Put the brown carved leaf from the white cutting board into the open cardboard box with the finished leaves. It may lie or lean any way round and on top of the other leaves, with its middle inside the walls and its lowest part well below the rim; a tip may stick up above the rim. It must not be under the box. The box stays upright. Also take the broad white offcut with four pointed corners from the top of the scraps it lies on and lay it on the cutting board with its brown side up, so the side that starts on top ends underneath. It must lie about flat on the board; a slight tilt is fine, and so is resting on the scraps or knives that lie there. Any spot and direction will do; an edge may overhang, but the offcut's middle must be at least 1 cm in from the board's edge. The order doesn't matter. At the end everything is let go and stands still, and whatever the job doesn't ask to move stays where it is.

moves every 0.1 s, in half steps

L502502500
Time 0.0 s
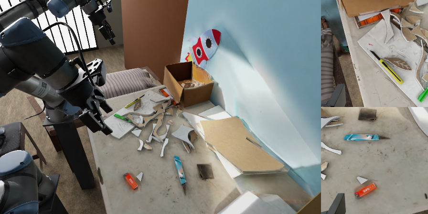C540 R466612359546588508518499402088 L441614514545589508517500401087

L506510501496496502500
L513522505492490503500
L519536508489486505500
L525546509485482508500
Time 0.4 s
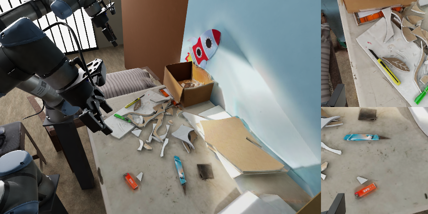C540 R466612359546588508518499402088 L444618515543590506523495403087

L531558506483478510500
L537568504481472512500
L540578501481470512500
L542586497480468514500
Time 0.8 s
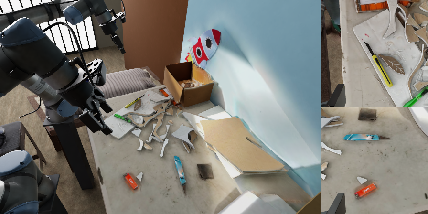C540 R466612359546588508518499402088 L449629516536593502538488408087

L541594491480466516500
L543600485482464518500
L540604481484462520500
L539608475486462520500
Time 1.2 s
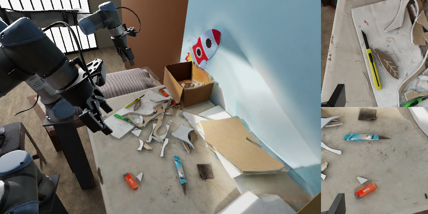C540 R466612359546588508518499402088 L458649513524597498562483423087

L535608470488462519500
L530610464492462519500
L524606461494462519500
L519602459496464519500
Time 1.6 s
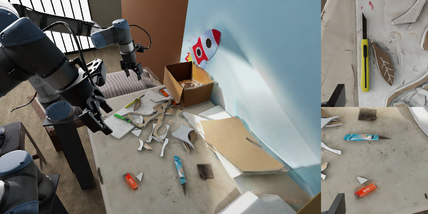C540 R466612359546588508518499402088 L463669506513599497580488441087

L515596460498468516500
L510590463500470516500
L506580465502474514500
L502566470501478512500
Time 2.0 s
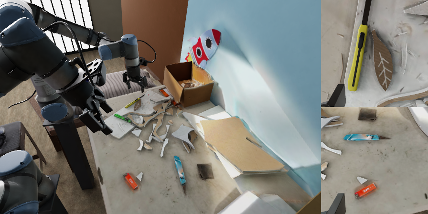C540 R466612359546588508518499402088 L465683500504600498590495456087

L501554474503482508500
L500540480503486506500
L501526488502492504500
L500512496
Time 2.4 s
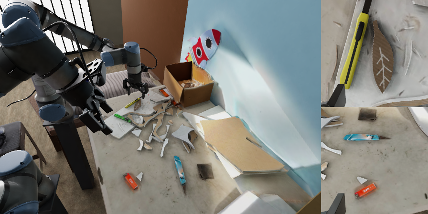C540 R466612359546588508518499402088 L465691496500600500593500464087

hold
hold
hold
hold
L500512500500500500460
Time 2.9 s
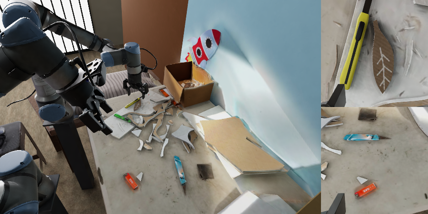C540 R466612359546588508518499402088 L465692496500600500593500465087

L500524500500500500460
L500534500498500500460
L500534500498500500475
L498532500500500500491
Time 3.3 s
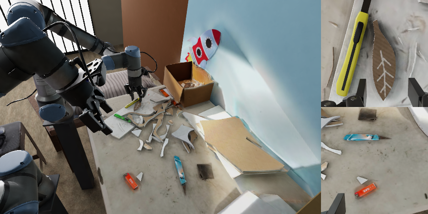C540 R466612359546588508518499402088 L465697496500600500594500465045

L498532500
L498526502
L500528500
L500528500
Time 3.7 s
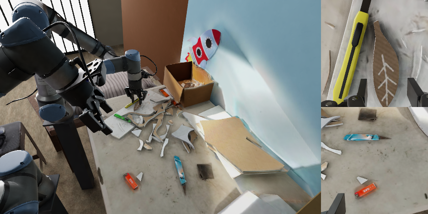C540 R466612359546588508518499402088 L465702496500600500594500465044

L500532500
L500530500
L500520500
L500514500
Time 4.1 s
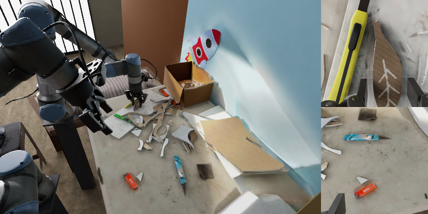C540 R466612359546588508518499402088 L465707496500600500594500465044

L500510500
L500510500498500500460
L500508500498500500460
L500504500500500500460
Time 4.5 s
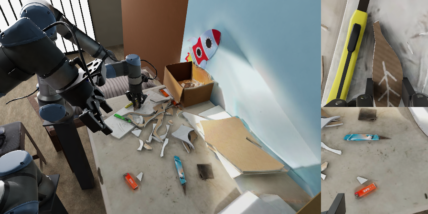C540 R466612359546588508518499402088 L465708496500600500594500465031

L498498498500500500470
L498496498500500500470
L500498498500500500470
L498484498
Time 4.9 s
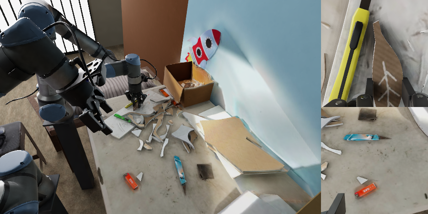C540 R466612359546588508518499402088 L464708496500600500594500465031

L500476500
L502466502
L502466502
L502464502
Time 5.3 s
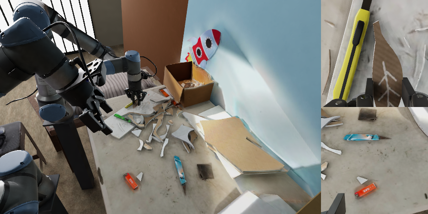C540 R466612359546588508518499402088 L464702496500600500594500465031

L500466500
L502478500
L502490500
hold
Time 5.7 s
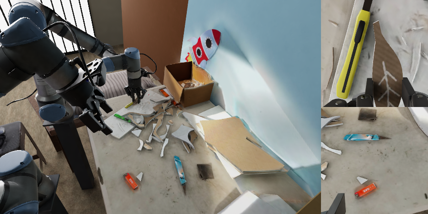C540 R466612359546588508518499402088 L465699496500600500594500465031

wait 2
L506494503500502500490
L526482513502512498490
L553462526503526494490
L579444539505540491490
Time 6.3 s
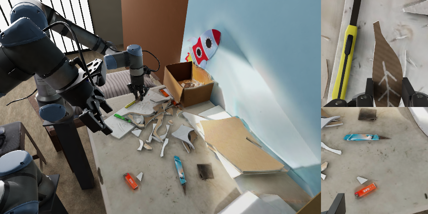C540 R466612359546588508518499402088 L471694499503600501589498455031

L596428547505548491490
L605418554507554489490
L607410556509558489490
L605406556511560489490
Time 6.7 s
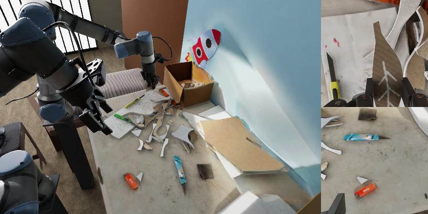C540 R466612359546588508518499402088 L490678509510599504568496427031

L601406553511558491490
L588412548511554493490
L573424542509546493490
L554442532507536495490
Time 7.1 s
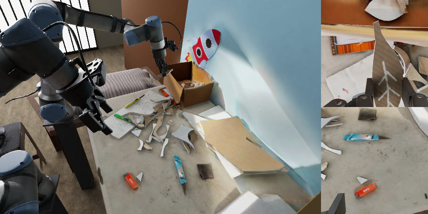C540 R466612359546588508518499402088 L505664517516598506543499410031

L533464520506522497490
L513486509502510500490
hold
hold
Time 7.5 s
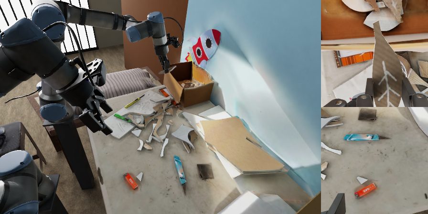C540 R466612359546588508518499402088 L509659519518598507534500406031

hold
hold
L515498506
L553494524
L600492545
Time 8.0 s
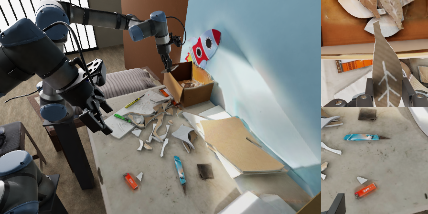C540 R466612359546588508518499402088 L512659521518598507534500406031

L632496559
L636504559
L617510551
L578512533
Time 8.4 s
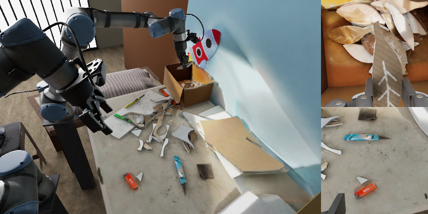C540 R466612359546588508518499402088 L537659532518598506534500406031

L534508514
L508504501
hold
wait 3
L506558503498500504490
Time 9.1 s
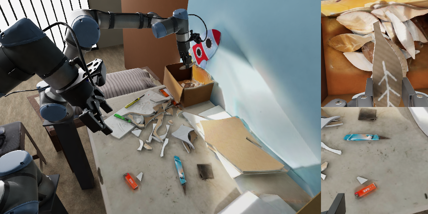C540 R466612359546588508518499402088 L540660533518598506534500406031

L515668506496500515490
L515712504494500521490
L506640501496500515490
L500542500
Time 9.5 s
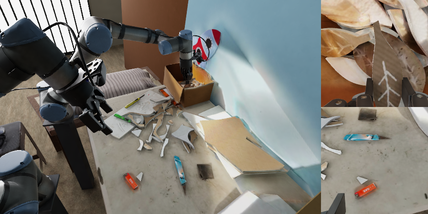C540 R466612359546588508518499402088 L542688534509600504534500406031

hold
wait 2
L500510500
L500522500
L500532500
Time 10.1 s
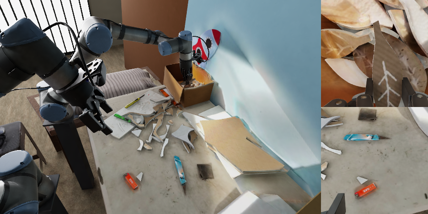C540 R466612359546588508518499402088 L542689534509599504534500406031

L500534500
L500524500
L500518500
L498516500
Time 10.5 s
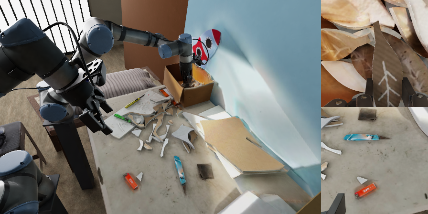C540 R466612359546588508518499402088 L542694534509599504534500406031

L500514500500500500525
L500510500500500500525
L500504500500500500525
L498502498498500500515
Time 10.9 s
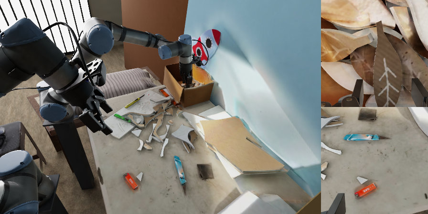C540 R466612359546588508518499402088 L542695534510599504534500406054

L498490498
L500478500
L500466500
L502462502
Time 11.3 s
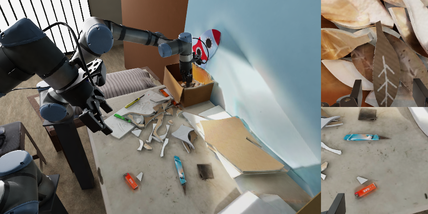C540 R466612359546588508518499402088 L542692534509600503534500406055

L500462500
L502464502
L500478500
L500490500
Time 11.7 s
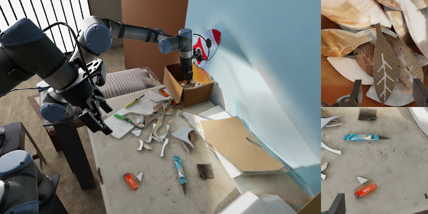C540 R466612359546588508518499402088 L542686534509600503534500406055

hold
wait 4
L498460500
L490374497502500498500
L477296493
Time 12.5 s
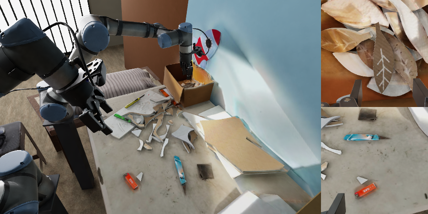C540 R466612359546588508518499402088 L541673533510599503534500406055

L473310491
L483400494
L496474498
hold
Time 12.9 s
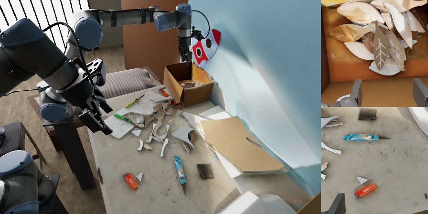C540 R466612359546588508518499402088 L538655532511599504534500406055

hold
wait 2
R505500505
R520502518496494502500
R545504537495488507500
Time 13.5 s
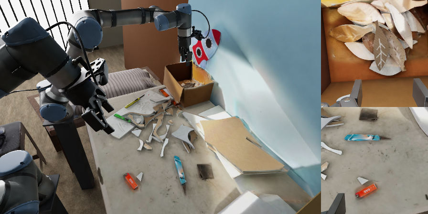C540 R467612360546588508519499402088 L538654532511599504534500406055

R569508558491480511500
R588516580489476513500
R604530599487470514500
R618546615486468516500
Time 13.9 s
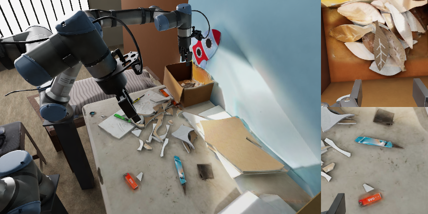C540 R482615374538592508533495406088 L538654533510599504534500406055

R628566628486464518500
R631588640484462520500
R628610646486460522500
R620630649486460522500
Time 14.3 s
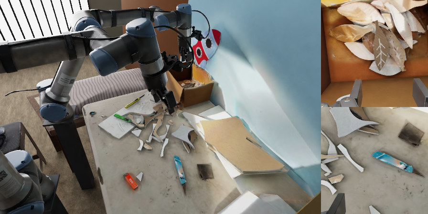C540 R508633402522597506558492419088 L538654532510599504534500406055

R610648648488460521500
R597660642488462519500
R582666629490464519500
R564664615492468517500
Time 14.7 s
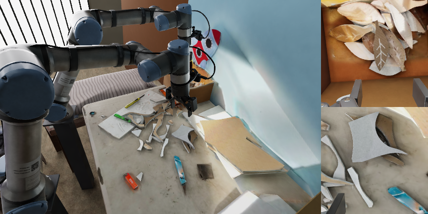C540 R526662427508600503577496436088 L538654532510599504534500406055

R548652597494472515500
R533630579493476513500
R523600556495482509500
R512564535497490506500
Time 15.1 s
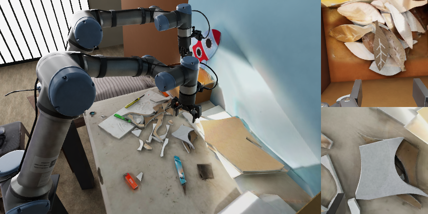C540 R532684441501600500585499448088 L538654532510599504534500406055

R506528515
R502508504
hold
hold
hold
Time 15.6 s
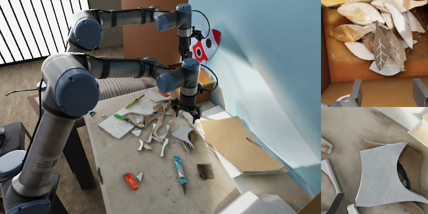C540 R532686442500600500586500448088 L538654532510599504534500406055

R498514502502500502488
R499524506504500504488
R499534508505498507489
R501534508505498507500
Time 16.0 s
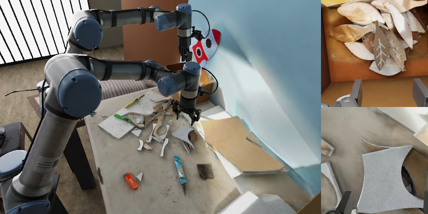C540 R532691443497600502586504449076 L538654532510599504534500406055

R501528506505500505500
R501526506505500505500
R499530506505500505500
R501534508505500507500
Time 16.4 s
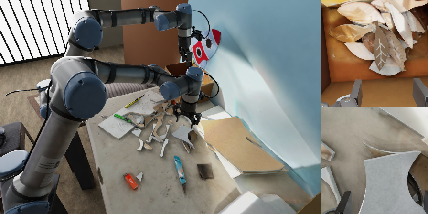C540 R532696444493600505586509449076 L538654532510599504534500406055

R501532508505500505500
R501528506505500505500
R500528504
R500530500
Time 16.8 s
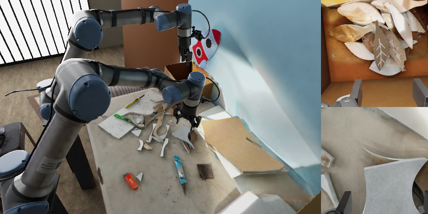C540 R532701446491599508585512450076 L538654532510599504534500406055

R500534498
R500532498
R500526500
R500518500
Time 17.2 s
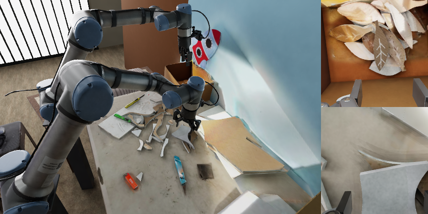C540 R532706445491599508585512450076 L538654532510599504534500406055

R500510500500500500460
R500508498500500500460
R500504500500500500460
R500504500500500500460
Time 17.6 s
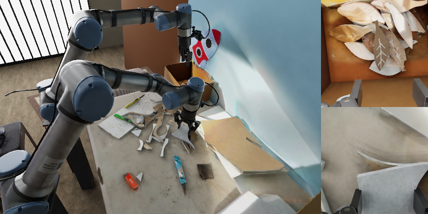C540 R532707446491599508586512450055 L538654532510599504534500406055

R500504498500500502460
R500504498500500500460
R498492498498500500460
R498480498
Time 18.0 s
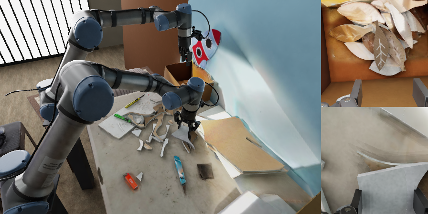C540 R532707445491599508586512450055 L538654532510599504534500406055

R498468500
R502460502
R502460502
R502462502
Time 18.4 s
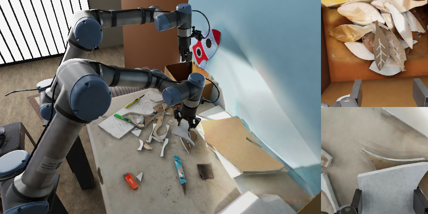C540 R532701445490599507585512449055 L538654532510599504534500406055

R502462502
R502464500
R500476500
R500488500
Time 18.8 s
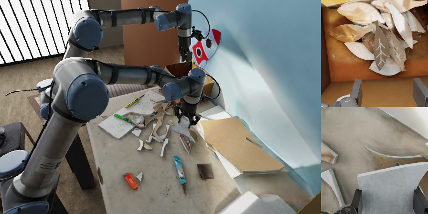C540 R532696445490599507585512449055 L538654532510599504534500406055

R500494502
R500496500
R500496500
hold
hold
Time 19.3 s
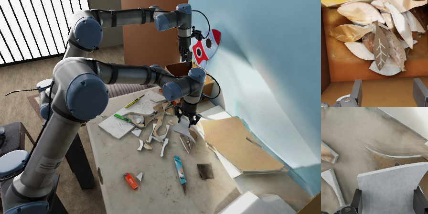C540 R532696445491599507585512450055 L538654532510599504534500406055

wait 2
R494496501503500506490
R474486505510500515490
R451468510522500530490
R431448514531502543490
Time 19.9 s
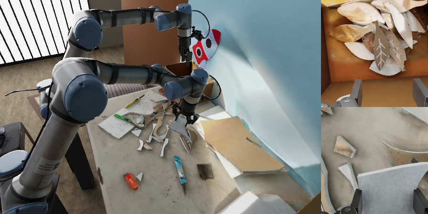C540 R526692447478596516583527451055 L538654532510599504534500406055

R426422519538506550490
R428400522542510551490
R438388523544514547490
R456386521541514542490
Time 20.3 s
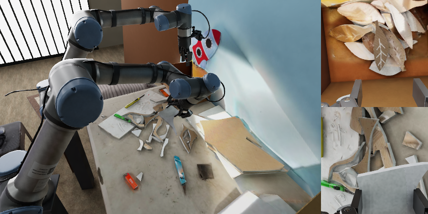C540 R514677450454580538568559457055 L538654532510599504534500406055

R472402517534514532490
R487434512522510520490
R495470505509504509490
R500494500
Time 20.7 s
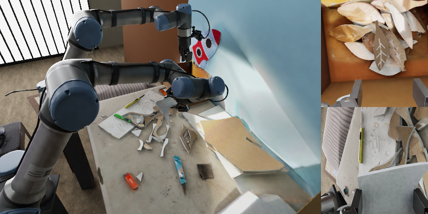C540 R510663452446565553555575464055 L538654532510599504534500406055

hold
R502504500
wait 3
R498500502502502502490
R489498511507502505490
R475494525513504509490
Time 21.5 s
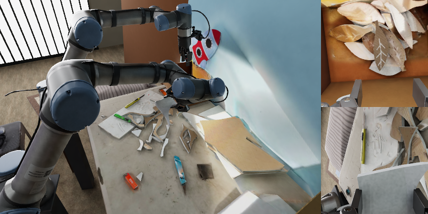C540 R510664453445564554554576464055 L538654532510599504534500406055

R462484537522506514490
R453476546528508517490
R447468550533510522490
R444462553537512524490
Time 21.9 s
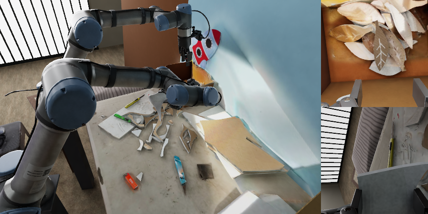C540 R502660461442548566544586475055 L538654532510599504534500406055

R443456549539516528490
R445448543542518529490
R450442534544520531490
R455438525546520531490
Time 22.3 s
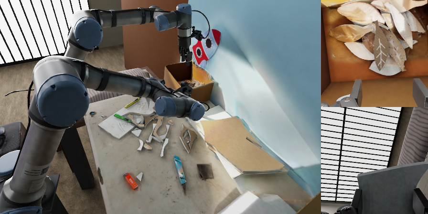C540 R492652469444518581525597496055 L538654532510599504534500406055

R463438514544522531490
R470438501542522531490
R479440490540524530490
R484444480539524528490
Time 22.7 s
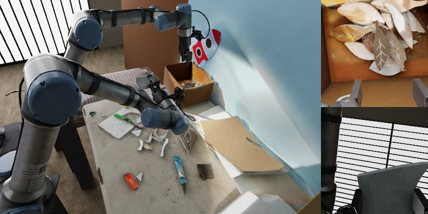C540 R486640469459480589504597524055 L538654532510599504534500406055

R491450473535524526490
R494458466531522525490
R498466466527518521490
R501472470522516516490
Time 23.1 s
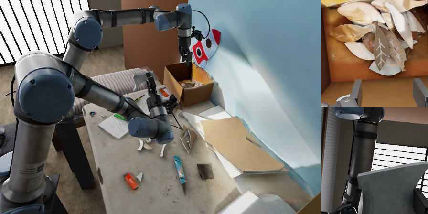C540 R485634464474460588495591540055 L538654532510599504534500406055

R501480476516512512490
R500486484509508507490
R497494492
R498496498
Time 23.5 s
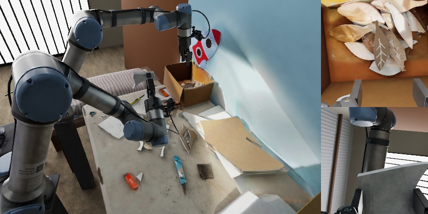C540 R486631461482452586492588547055 L538654532510599504534500406055

hold
hold
hold
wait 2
L492502497498496500500
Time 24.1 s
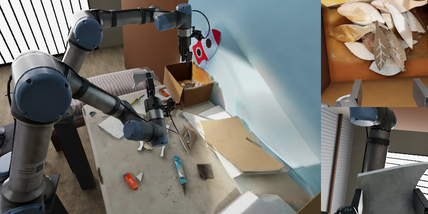C540 R486631461482452586493588547055 L538654532510599504534500406055

L468504484488488501500
L435504463475472507500
L401500441461458513500
L376496420452444520500
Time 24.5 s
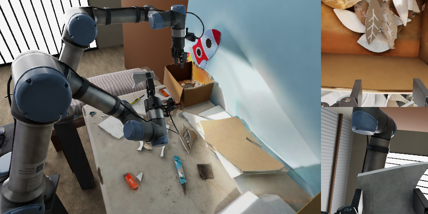C540 R486631461482452586493588547055 L528656526506599491548489413055

L356488402444434525500
L346480385439424531500
L344470373436418538500
L352462366435414544500
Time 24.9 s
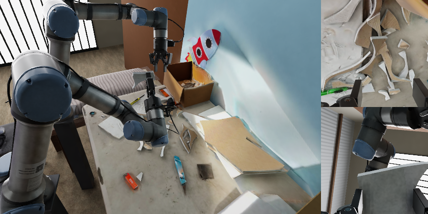C540 R486631461482452586493588547055 L497653503500587451588477459055

L366454369435416548500
L381452375438418552500
L402452389442426551500
L423458406447434548500
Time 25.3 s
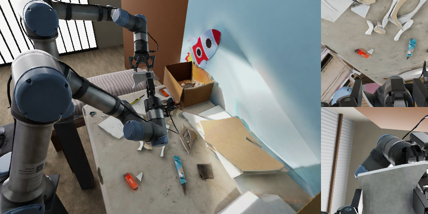C540 R486631461482452586493588547055 L478646482507566425600499508055

L443466426454446540500
L460474446465458532500
L476484469478474519500
L490492487491488509500
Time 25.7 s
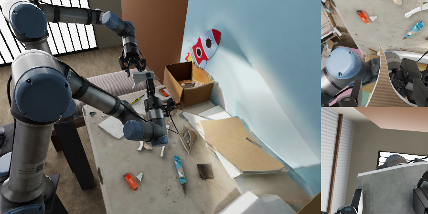C540 R486631461482452586493588547055 L469641471518549414591525533055

hold
hold
hold
hold
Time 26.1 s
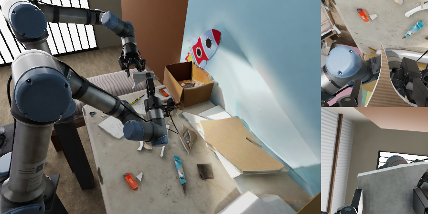C540 R486631461482452586493588547055 L469640471519548414590526534055

L501504492500500498485
L502508486500502498485
L504510481500502498486
L504510483
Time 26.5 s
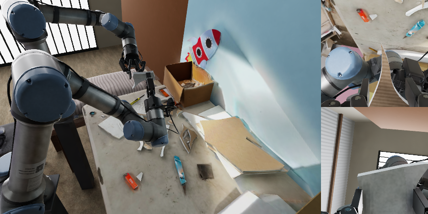C540 R486631461482452586493588547055 L469642469518548414591525533040

L502510486
L502510486
L503508488
L503506488
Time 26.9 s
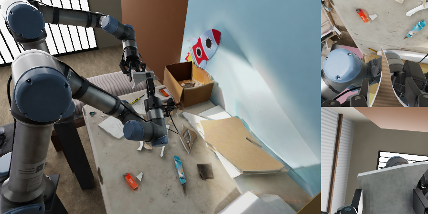C540 R486631461482452586493588547055 L470643467518548414591525533040

L501506490
L501506490
L501506492
L501504492
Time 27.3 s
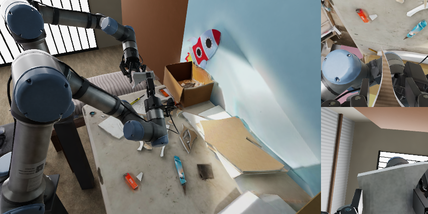C540 R486631461482452586493588547055 L470644465518548414591525533040

L501504492
L501504494500500498500
L501504494
L501502494
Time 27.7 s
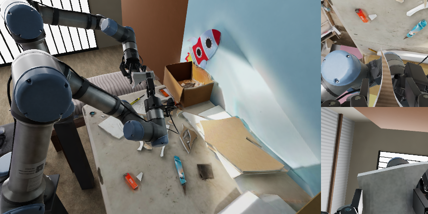C540 R486631461482452586493588547055 L471645464519548414591524533040

L501502494
L502502496
L500504496
L499504494
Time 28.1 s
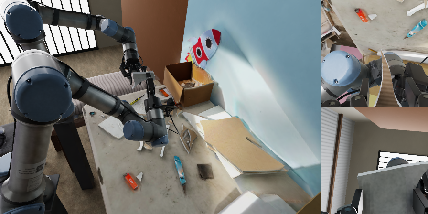C540 R486631461482452586493588547055 L471645463519548414591524533040

L499504494
L501502494
L502502496
L502502496500500500460
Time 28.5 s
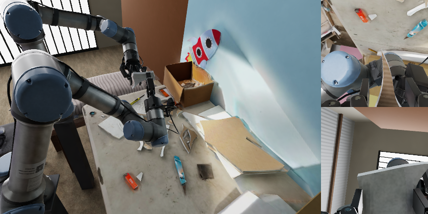C540 R486631461482452586493588547055 L471646462519548414591524533039

L500504496500500500460
L500502496500500500462
L500502498500500500479
L500500498500500500486
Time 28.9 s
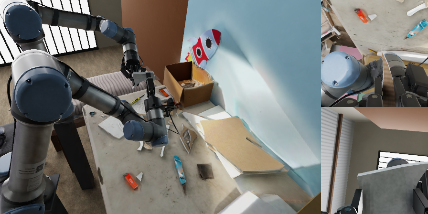C540 R486631461482452586493588547055 L471646462519548414591524533014

L500500498500500500486
R500500500500500500533 L500500498500500500486
R500502498500500500533
R500502498500500500533
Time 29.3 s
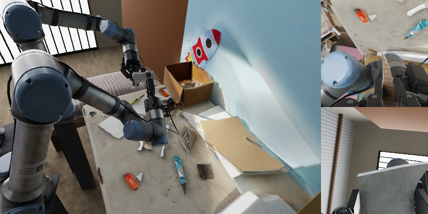C540 R485631461482452586493588548067 L471646462519548414591524533014

R500502498500500500527
R502502500500500500514
hold
hold
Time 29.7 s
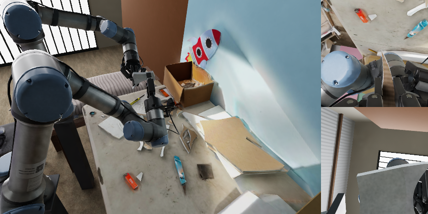C540 R486631461482452586493588548088 L471646462519548414591524533014

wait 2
R503506490
R512520462
R518538431
R520550411
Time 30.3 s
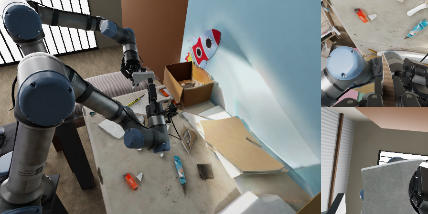C540 R488635453481452586493588548088 L471646462519548414591524533014

R514550414
R509538439
R503520471
R501506494
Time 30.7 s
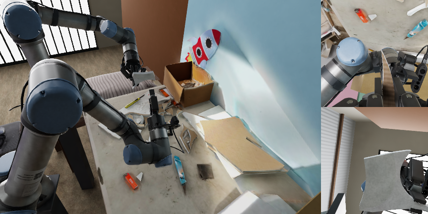C540 R489641443482452586493588548088 L471646462519548414591524533014

hold
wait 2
L498508502504504500490
L495530509511512495490
L490560521525524487490
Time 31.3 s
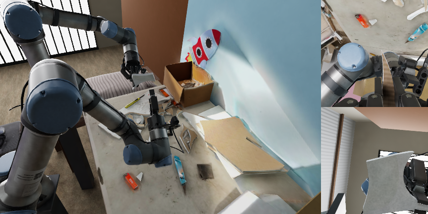C540 R489641443482452586493588548088 L470649463516552416593520530014

L486590536538534479490
L486612552548544476490
L488628570556552475490
L496632587561556475490
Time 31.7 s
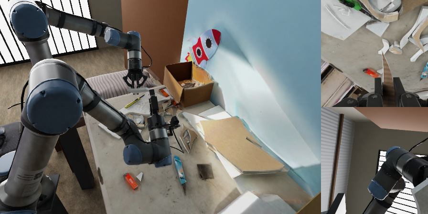C540 R489641443482452586493588548088 L468669473504574433600499505014

L502628602566558476490
L511616613566556478490
L518602619564554480490
L524582616561550485490
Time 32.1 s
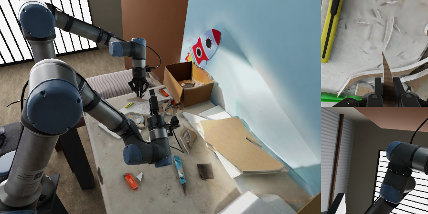C540 R490641443482452586493588548088 L471690494498595469594491467014

L524562606555544490490
L523542590547534492490
L518528568536524494490
L511514541522514497490
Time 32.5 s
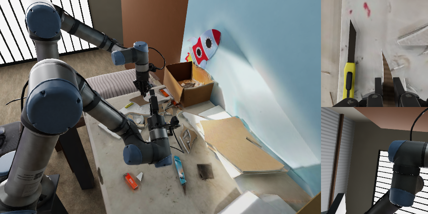C540 R490641443482452586493588548088 L475697509500600498585499447014

L504508518508508501490
L500504504
hold
hold
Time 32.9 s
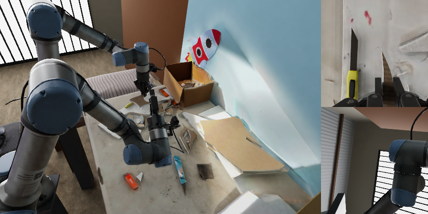C540 R490641443482452586493588548088 L475698511500600500584500445014

hold
L500512502
L500524502
L500534500
L498534500
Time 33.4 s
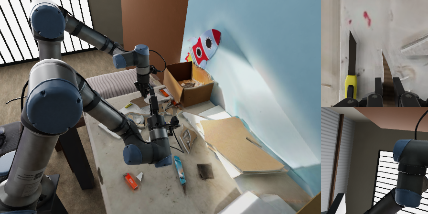C540 R490641443482452586493588548088 L475702511500600500584500445014

L498532500
L498530500
L500520500
L500514500
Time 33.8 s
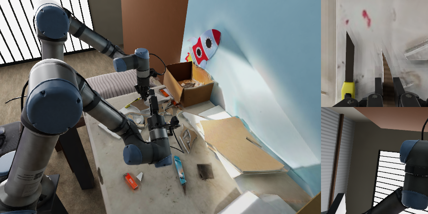C540 R490641443482452586493588548088 L475706511500600500584500445014

L500512500
L500510500500500500527
L498508498500500500527
L498502498500500500527
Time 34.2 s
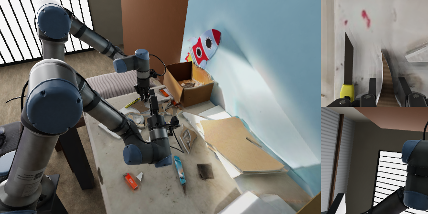C540 R490641443482452586493588548088 L475708511500600500584500445031

L498500500500500500515
L500486500
L500474500
L502464500
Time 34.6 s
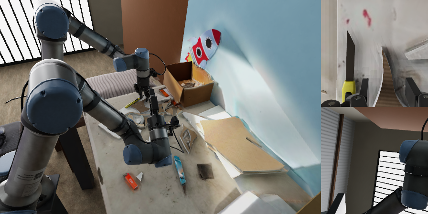C540 R490641443482452586493588548088 L475705511499600500584500445040

L500466500
L500466500
L500466500
L502478500
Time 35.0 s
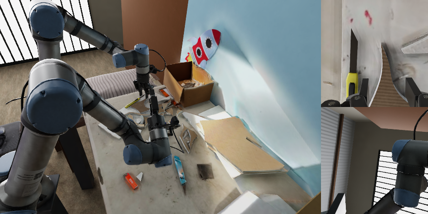C540 R490641443482452586493588548088 L475700511499600500584500445040

L502490500
hold
hold
L500480496
L498430486
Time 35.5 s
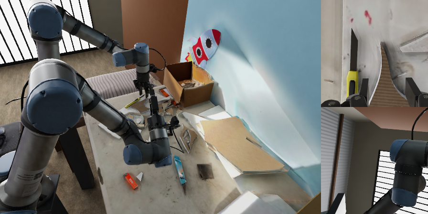C540 R490641443482452586493588548088 L475698511499600500584500445040

L489370473
L479334462
L467340458
L472386467
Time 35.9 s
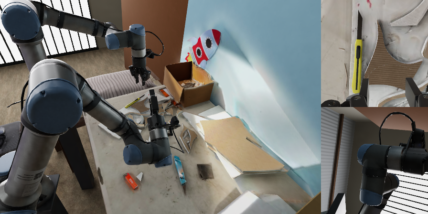C540 R490641443482452586493588548088 L471670504500600500584500445040

L484446484
L496486496
hold
hold
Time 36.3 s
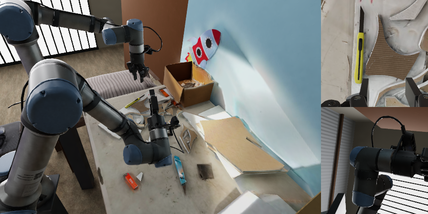C540 R490641443482452586493588548088 L470666502500600500584500445040

hold
hold
hold
hold
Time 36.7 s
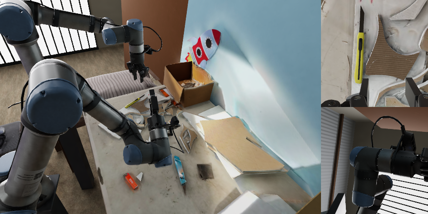C540 R490641443482452586493588548088 L470665502500600500584500445040

hold
hold
hold
hold
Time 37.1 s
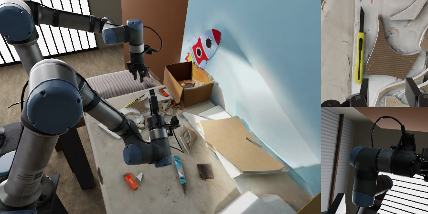C540 R490641443482452586493588548088 L469665502500600500584500445040

hold
hold
hold
hold
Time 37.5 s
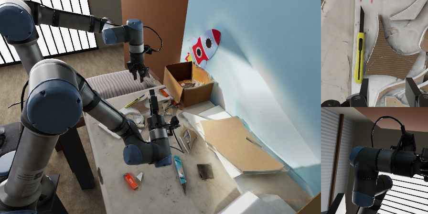C540 R490641443482452586493588548088 L469665502500600500584500445040

done
